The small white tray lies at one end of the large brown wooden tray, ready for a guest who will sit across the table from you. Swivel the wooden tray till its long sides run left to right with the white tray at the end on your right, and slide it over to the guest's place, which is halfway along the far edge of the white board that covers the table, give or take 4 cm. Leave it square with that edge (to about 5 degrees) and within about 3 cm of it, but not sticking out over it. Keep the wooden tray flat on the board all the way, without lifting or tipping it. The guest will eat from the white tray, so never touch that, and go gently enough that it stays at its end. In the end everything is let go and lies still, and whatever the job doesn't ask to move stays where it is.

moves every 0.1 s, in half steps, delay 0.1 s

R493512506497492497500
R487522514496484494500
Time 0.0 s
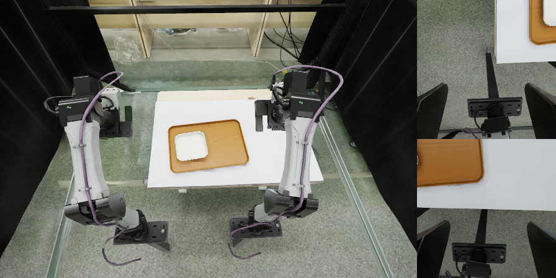C559 R555661361496587550600502505087 L423665353500590544600498503087

R476542524494472489491
R467556533492462483491
R464564536491456481488
R465564539494454480493
R465564534497454479490
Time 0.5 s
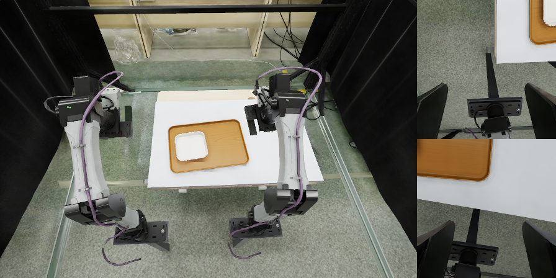C559 R548671364491590543597498525075 L423665353500590544600498503087

R464564532497452477494
R461564528497452477491
R462566526497452477494
R461566522497452479490
R461566517498452479493
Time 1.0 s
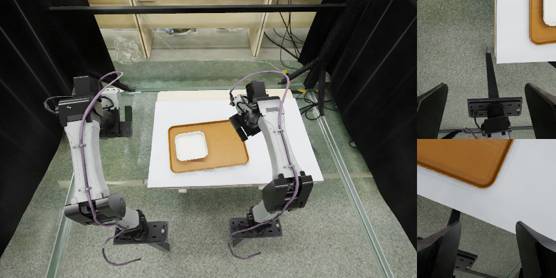C559 R539685367489593535584490554061 L423665353500590544600499503087

R461566513498452479490
R458568510498450479494
R458568505498450479491
R459570503498450479494
R461568498498450479490
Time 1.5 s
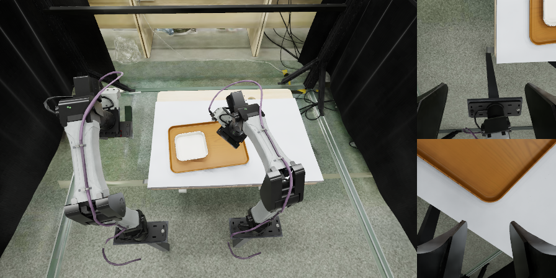C559 R529698366489595527561485578046 L423665353500590544600499503087

R463568494498450479494
R465568491498450479494
R466568487498450479500
R468568483498450479500
R470566480498452479500
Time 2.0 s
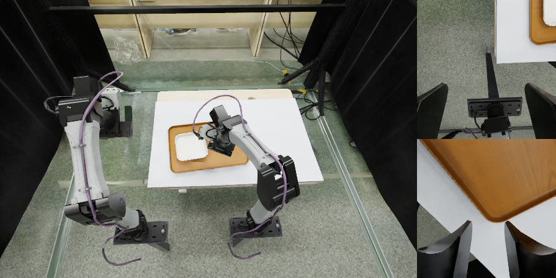C559 R521712362491597521532483593037 L423665353500590544600499503087

R481544489500466485500
R485538489500468485500
R490536489502470486500
R489540482499470484500
R494532484497476488500
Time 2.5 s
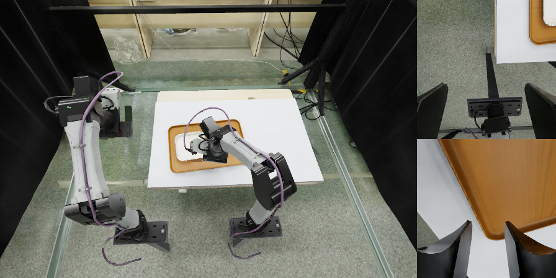C559 R516720359493598519511482598037 L423665353500590544600499503087

R499526488499480488500
R501522489499482488500
R500524485499482488500
R500522485498484490500
R502522486498486490500
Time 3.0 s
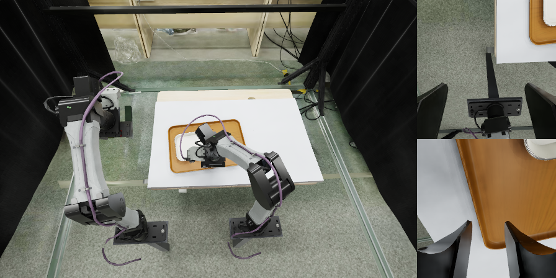C559 R514726356494598518497482598037 L423665353500590544600499503087

R502520486496486489500
R502520486497486488500
R506518487496488489500
R509514489498492490500
R510510493497494492500
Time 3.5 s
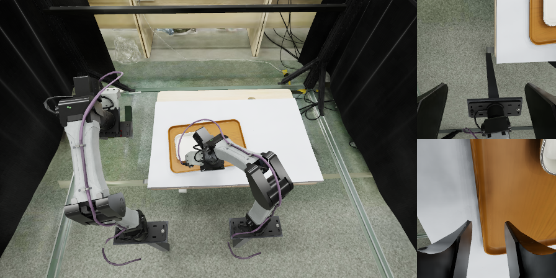C559 R513728354495598517490483598037 L423665353500590544600499503087

R510508493497496492500
R508508493497496492500
R510508493497496492500
R510506493497496492500
R510506492497498492500
R510506492497498492500
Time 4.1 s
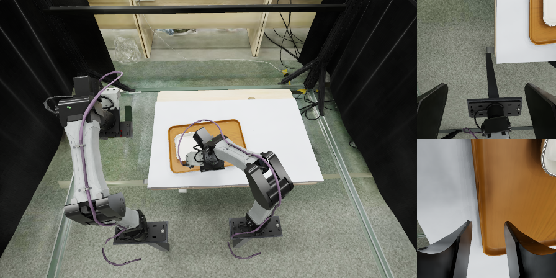C559 R513729354495598517488483598037 L423665353500590544600499503087

R510506492497498492500
R510506492497498492500
R509506491497498492500
R509506491497498492500
R509506491496498494500
R510506492496498494500
R510506492496498494500
R510506492496498494500
R510506492496498494500
R510506492496498494500
R508506493498500495500
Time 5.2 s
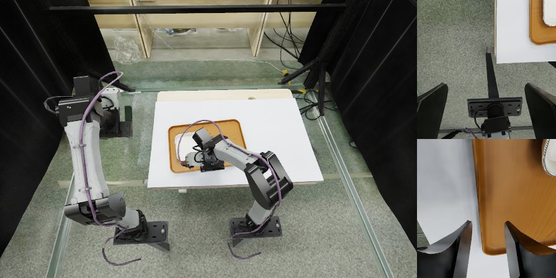C559 R513729354496598517487482598037 L423665353500590544600499503087

R506504496
R503502497
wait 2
R502506496
R502512495
R502514495
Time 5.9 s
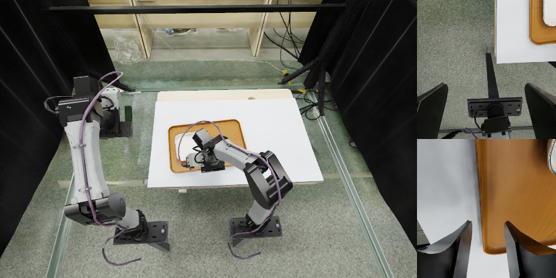C559 R514730354498599517487483598037 L423665353500590544600499503087

R501516498
R496514505
R495512506
R495514506
R496516505
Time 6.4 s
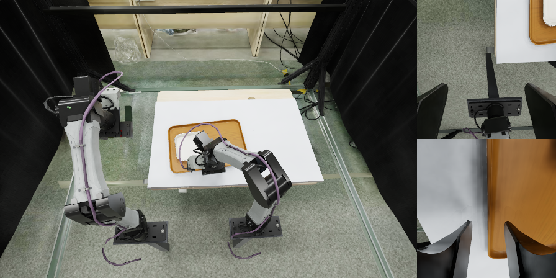C559 R515732353499599515487485598037 L423665353500590544600499503087

R496514505
R496514505
R495514506
R496514505
R496516505
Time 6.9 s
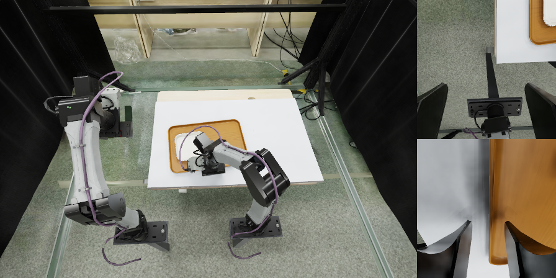C559 R515736353499599515487485598037 L423665353500590544600499503087

R496516505
R496512505
R500500500500500500500
hold
R500498500
R498496499
R497494501
R497494501
R497494501503500503486
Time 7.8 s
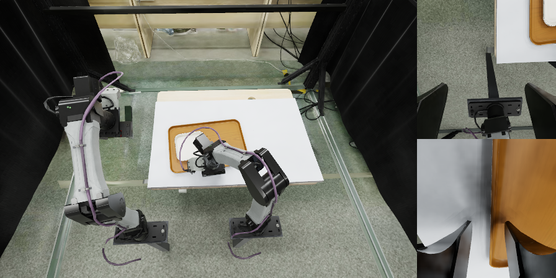C559 R515737352499599515486485598037 L423665353500590544600499503087

R497492501504500506486
R498494505504500506469
R496494509504500506477
R497496503500500504490
R497496501498500504493
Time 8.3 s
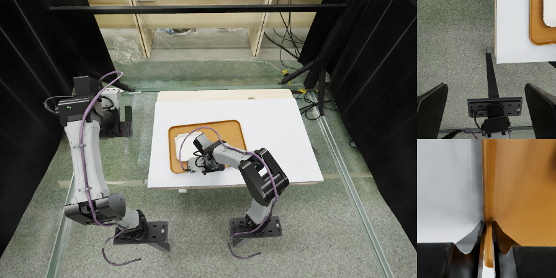C559 R515737354499598517486483597008 L423665353500590544600499503087

R496494505498504504493
R493496510498510504493
R489496515498520504493
R485496519500532504493
R484496521498540504493
R486494516498546504493
R487496509496550505493
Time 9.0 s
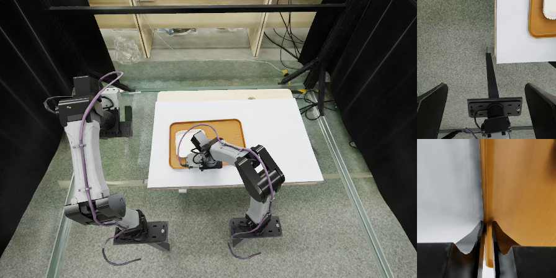C559 R512737357500598519495481598008 L423665353500590544600499503087

R488496501496552505493
R489496495494554504493
R491496491492554503493
R492496488492556503493
R492498483492556503493
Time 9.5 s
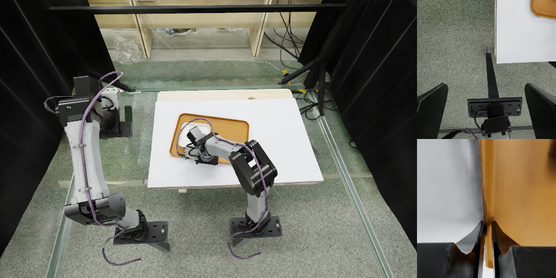C559 R509737361504598521518479596008 L423665353500590544600499503087

R491496481492556503493
R490498482490556502493
R490498484489556504493
R489498486489556504493
R488500488491556505493
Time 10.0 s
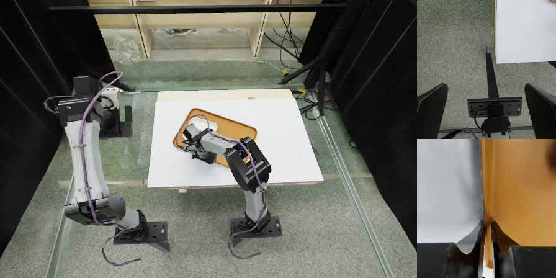C559 R507737363509598520541479589008 L423665353500590544600499503087

R487500490491556505493
R487500494491556505493
R486498498491556505493
R486498502491556505493
R489498506490558507493
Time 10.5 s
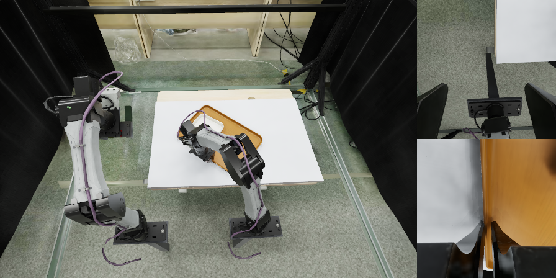C559 R504737365513598517561479576008 L423665353500590544600499503087

R491498509490558507493
R494498513490558507493
R493498515492558507493
R493498515492558507493
R493498516492558507493
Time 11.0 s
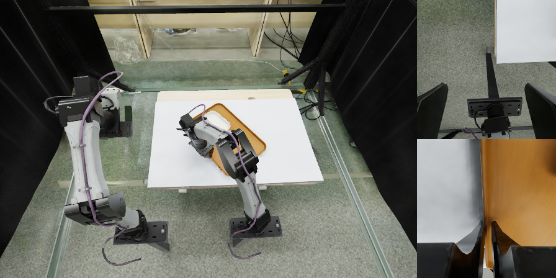C559 R502737370516598514578479559008 L423665353500590544600499503087

R492496518492558507493
R493496521492556507493
R494496517492552507493
R497498512492546507493
R497498507492540507493
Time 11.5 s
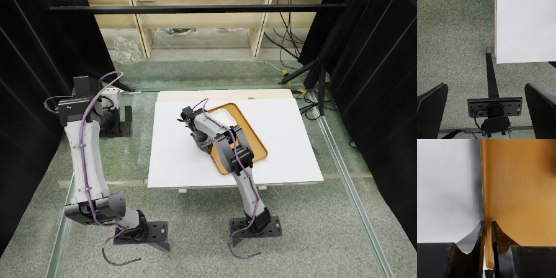C559 R502737377519598510590479538008 L423665353500590544600499503087

R496500505492536507493
R496500505492534507493
R497500507492532507494
R497500507492532507493
R497500503492528507494
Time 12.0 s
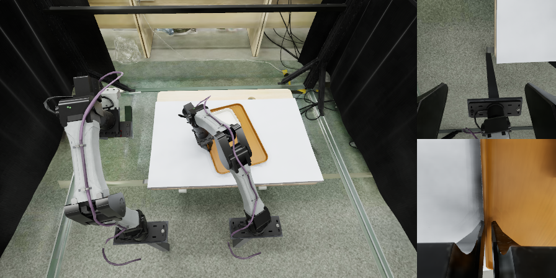C559 R502737381520598507594479527008 L423665353500590544600499503087

R495500498494524508494
R494500493494520508494
R494502493494518508494
R500500500500500500494
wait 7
R500500500499500502526
R504500502499500502526
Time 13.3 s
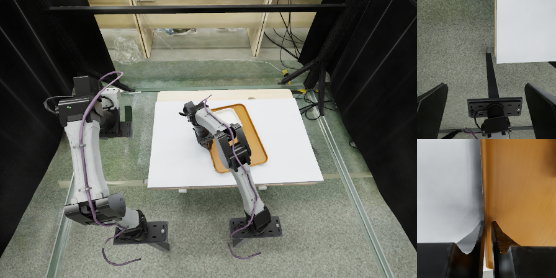C559 R503737382520598507595479524007 L423665353500590544600499503087

R502496501499500502521
R503492499
R503492499
R503492499
R503494499
R503492499
R503494499
R503492499
R503494499
R503494499
R503494499
R503494499
R503492499
R501474498
R501456498
R519434506501500503500
R539414516501500507500
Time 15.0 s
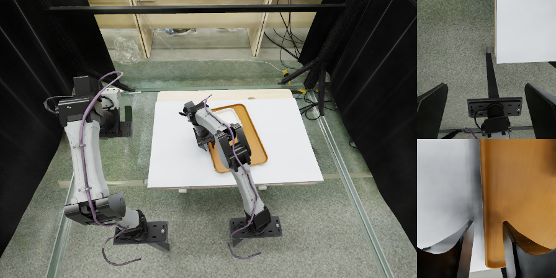C559 R503736381520598506595479524032 L423665353500590544600499503087

R562412524501498512500
R575410528504494515500
R573412529508490517500
R568424529507488519500
R565438525506486520500
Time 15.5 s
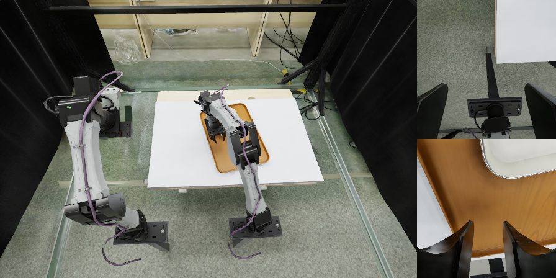C559 R516727388515599507596484522032 L423665353500590544600499503087

R562452524504486520500
R565456527506486520500
R565458532510484522500
R559456536512484523500
R560456543513484524500
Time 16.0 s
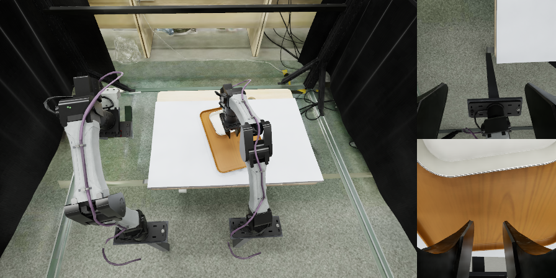C559 R533724392505600504597494525032 L423665353500590544600499503087

R559458549517484525500
R556462550516484523500
R559478544512484523500
R556492541508484521500
R551508532502484521500
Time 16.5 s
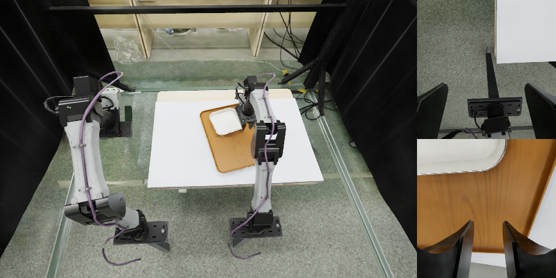C559 R548719401493599513596503529032 L423665353500590544600499503087

R532514517497486516500
R519514511499488513500
R513512510499490511500
R513510515501492512500
R510512516499492511500
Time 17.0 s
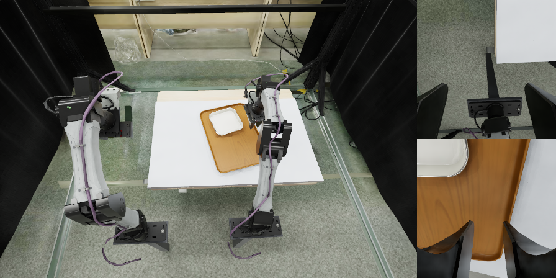C559 R557722404487598513594508532032 L423665353500590544600499503087

R513512510498494508500
R510508507498494508500
R505506504498494508500
R503504508500494509500
R506506507500496509500
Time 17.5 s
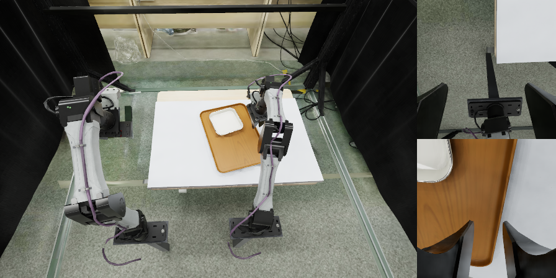C559 R561725406484598513593510534032 L423665353500590544600499503087

R504506506499496506500
R500504504499496506500
R496500505499496506500
R493498501499498506500
R493498501499498506500
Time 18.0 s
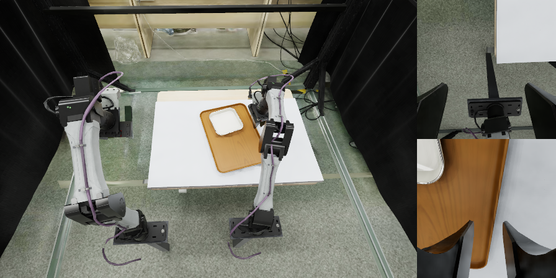C559 R563726407483598513593511535032 L423665353500590544600499503087

R493498501499498506500
R493498501
R493498501
R493498501
R493498501
R493498501
R494500499
R496502498
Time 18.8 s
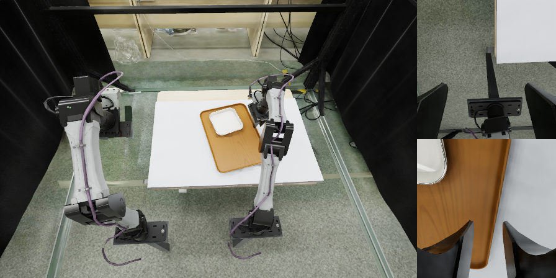C559 R562725408482597513593513535032 L423665353500590544600499503087

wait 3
R502506496
R503510493497502501500
R505510494
R507516490497504503500
R506520487495506502500
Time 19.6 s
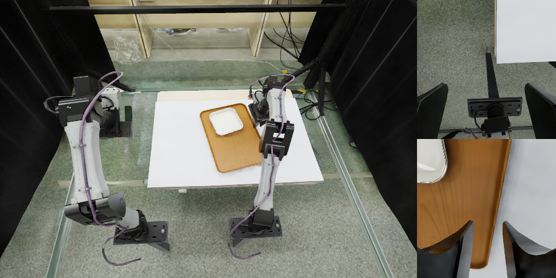C559 R562725407480597513593514535032 L423665353500590544600499503087

R504520486495506502500
R504516491497506501500
R503516493499506502500
R503512497501506503500
R504510500504508502500
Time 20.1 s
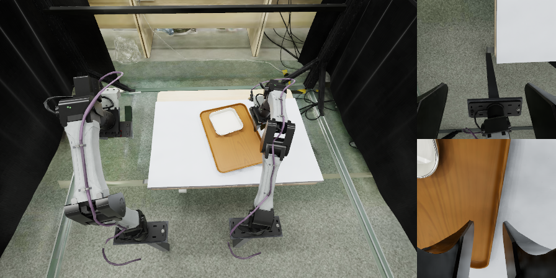C559 R563729404479597508593517533032 L423665353500590544600499503087

R506506501504508502500
R504504502504508502500
R502502505506508501500
R500506509506506501500
R499506506506506501500
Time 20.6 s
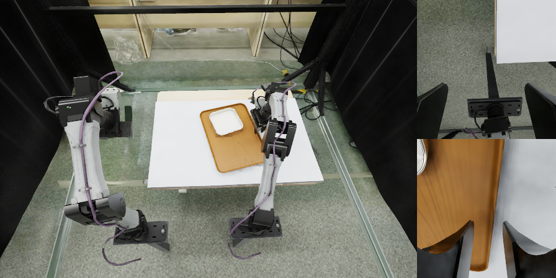C559 R565732402478597506593519531032 L423665353500590544600499503087

R499504511507506499500
R500508509507506499500
R500506509507506499500
R500508509507506499500
R500508509507506499500
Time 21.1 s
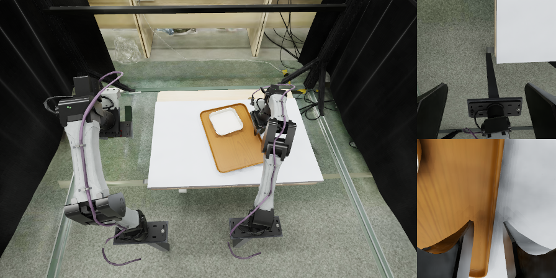C559 R564735402477597506593520531032 L423665353500590544600499503087

R500506509507506499500
R500506509507506499500
R500500500500500500500
R500500500
R501498503
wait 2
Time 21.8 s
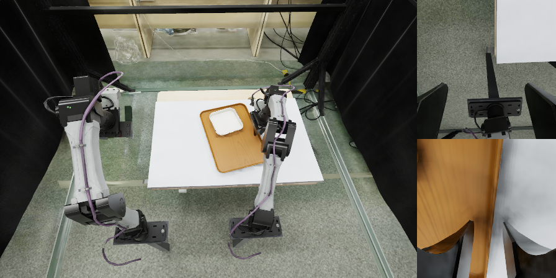C559 R565736403478597507593519531032 L423665353500590544600499503087

hold
hold
R502500501504504500488
R502504501507508499488
R502508501507508499472
R499504502507506499479
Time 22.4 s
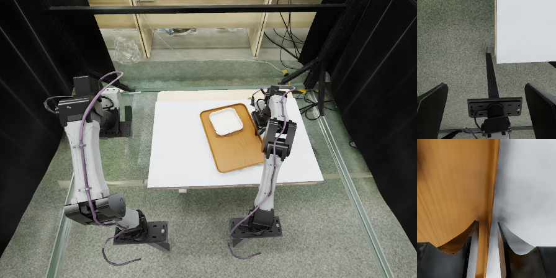C559 R565736403477597508593519530015 L423665353500590544600499503087

R498502504505506498491
R500504504504502495492
R500502504504500495492
R503500499505504494492
R504500495505510494492
R504502482505522494492
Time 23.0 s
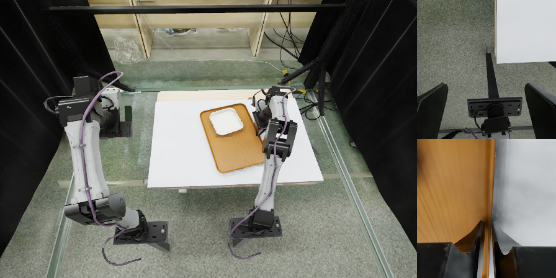C559 R565736402476597509594520527009 L423665353500590544600499503087

R506502472505530494492
R507498466503538493493
R509500467503544493493
R510500469504548491493
R511502472504550491493
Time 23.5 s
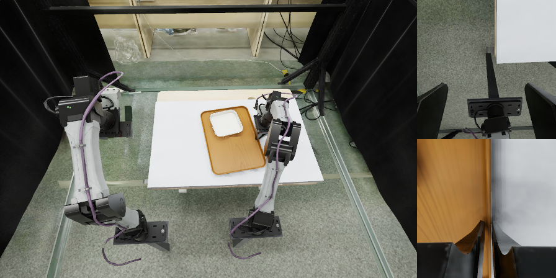C559 R563736395476596512597523513008 L423665353500590544600499503087

R510500474505552489493
R512498473504554486493
R511500472504556486493
R511502472505556485493
R510502474503556484493
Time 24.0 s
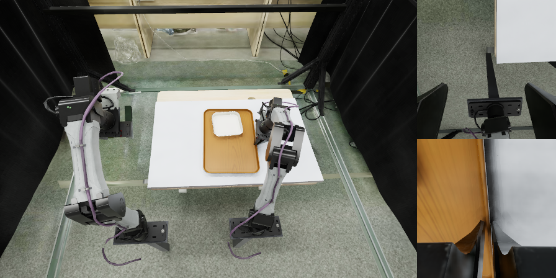C559 R560736388477596516596524490008 L423665353500590544600499503087

R510502474503558484493
R508500473501558483493
R504500471501558483493
R503498470501558483493
R501500470501558483492
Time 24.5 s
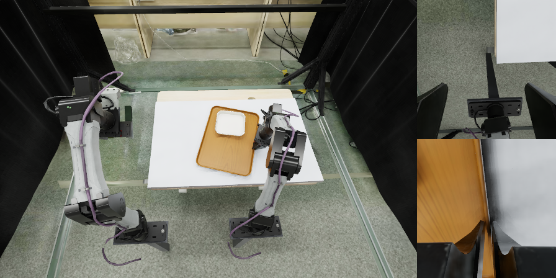C559 R558736382482596520591524465009 L423665353500590544600499503087

R498500471501558483492
R497502472501558483492
R495500473501558483492
R495500473501558483492
R493502473499560482492
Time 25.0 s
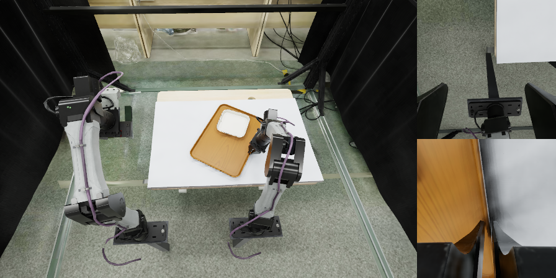C559 R553736376488597522579523444009 L423665353500590544600499503087

R492502474499560482492
R493502477501560483492
R492502479501562483492
R492506483501562483492
R490506489501562483492
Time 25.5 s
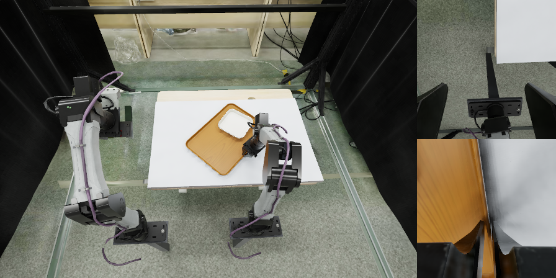C559 R546736373495597523563521425009 L423665353500590544600499503087

R490506493500562485492
R489506495500562485492
R490508498500562485492
R488510501498562486492
R487510505498562486492
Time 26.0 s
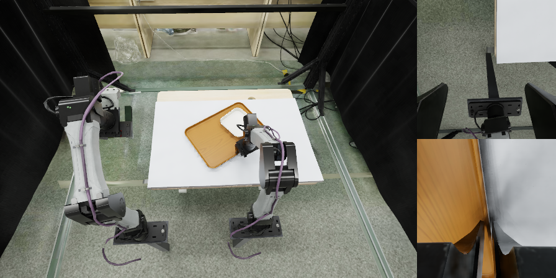C559 R539736374502597523542520412009 L423665353500590544600499503087

R487510509497562488492
R486510516495562487492
R486514520494562489492
R491518529494556489492
R500518529494548489492
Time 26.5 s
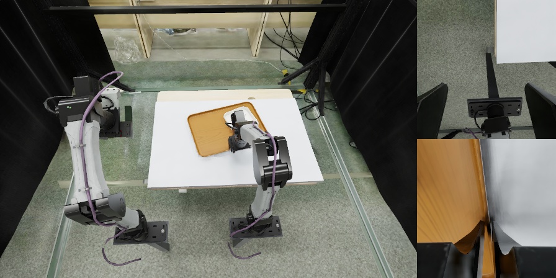C559 R531736381508597521517520403009 L423665353500590544600499503087

R505514522494540489492
R513518506492530488492
R516512499492522488492
R521512498492516488493
R522514499492514488493
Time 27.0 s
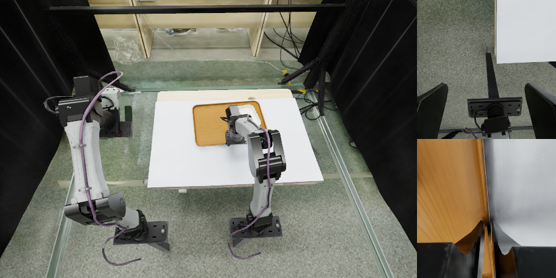C559 R529736388511597520503520402009 L423665353500590544600499503087

R520514500492512488493
R519516502494510489493
R519516502494510489493
R521516503494510489493
R522516501494508489493
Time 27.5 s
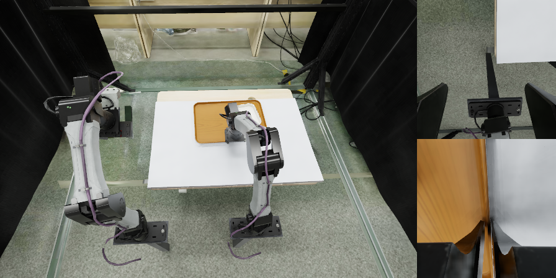C559 R528736391512598519502519402008 L423665353500590544600499503087

R521516497496508489493
R522518490496508489493
R523518488496508489493
R523516488496508489493
R500500500500500500493
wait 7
R503500497501500498523
R502500495501500498523
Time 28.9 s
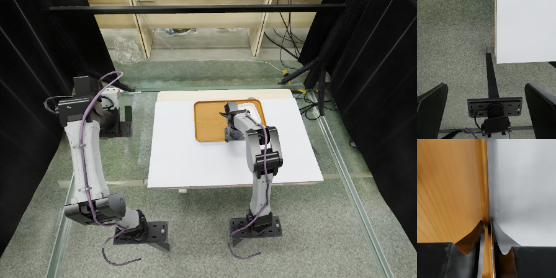C559 R528736392512598518501518402008 L423665353500590544600499503087

R502496492500500500519
R502490492
R502472492
R502454492
R503424484
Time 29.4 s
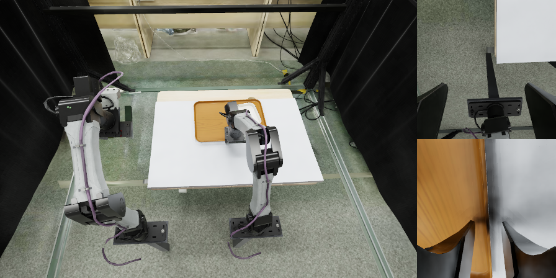C559 R528736391512598517501517401030 L423665353500590544600499503087

R505396480
R508380458507500499500
R513372442509500500500
R512404450509500500500
R508444464
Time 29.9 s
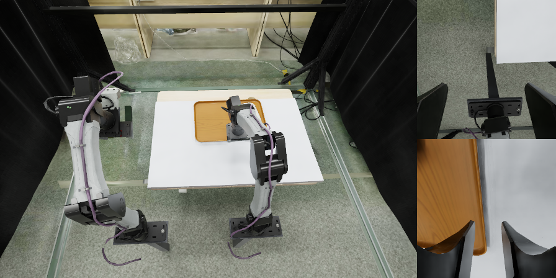C559 R529721387511598517501517402030 L423665353500590544600499503087

R507480475
R505494480
R505492485
R504492486
R504492486
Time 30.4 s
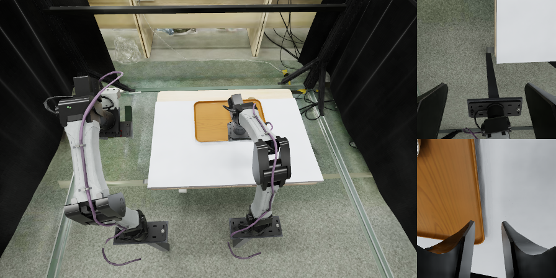C559 R530717384511598518501518402030 L423665353500590544600499503087

R503492488
R503492488
R503492488
R503492488
R503492488
R504490491
R502486496
R502484496
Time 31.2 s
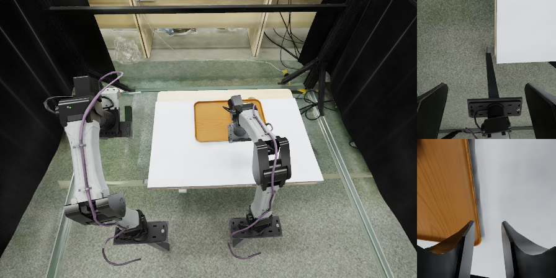C559 R530718383512598516501516401030 L423665353500590544600499503087

R502484496
R502486496
R501486498
R501486498
R501486498
R501486498
R501486498
R501486498
R501486498
R503488499
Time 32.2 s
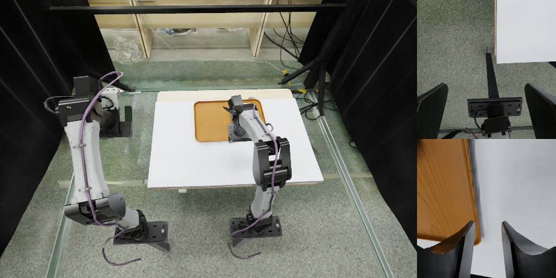C559 R530717383511598517501517401030 L423665353500590544600499503087

R502492501
hold
hold
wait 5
R504502502
hold
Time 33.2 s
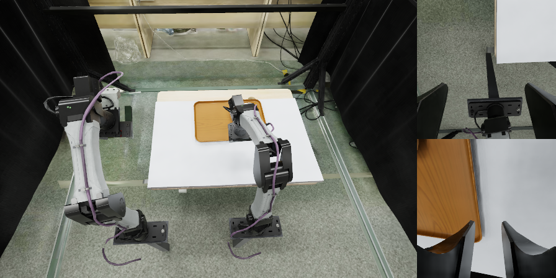C559 R530716383511598519501518402030 L423665353500590544600499503087

hold
hold
hold
hold
hold
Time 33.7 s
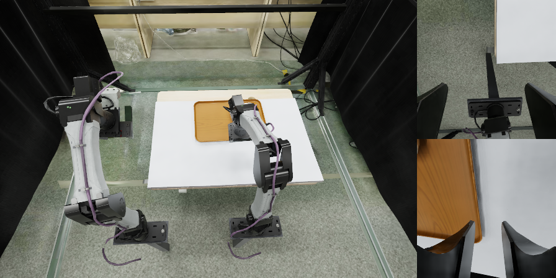C559 R530716383512598519501519402030 L423665353500590544600499503087

done
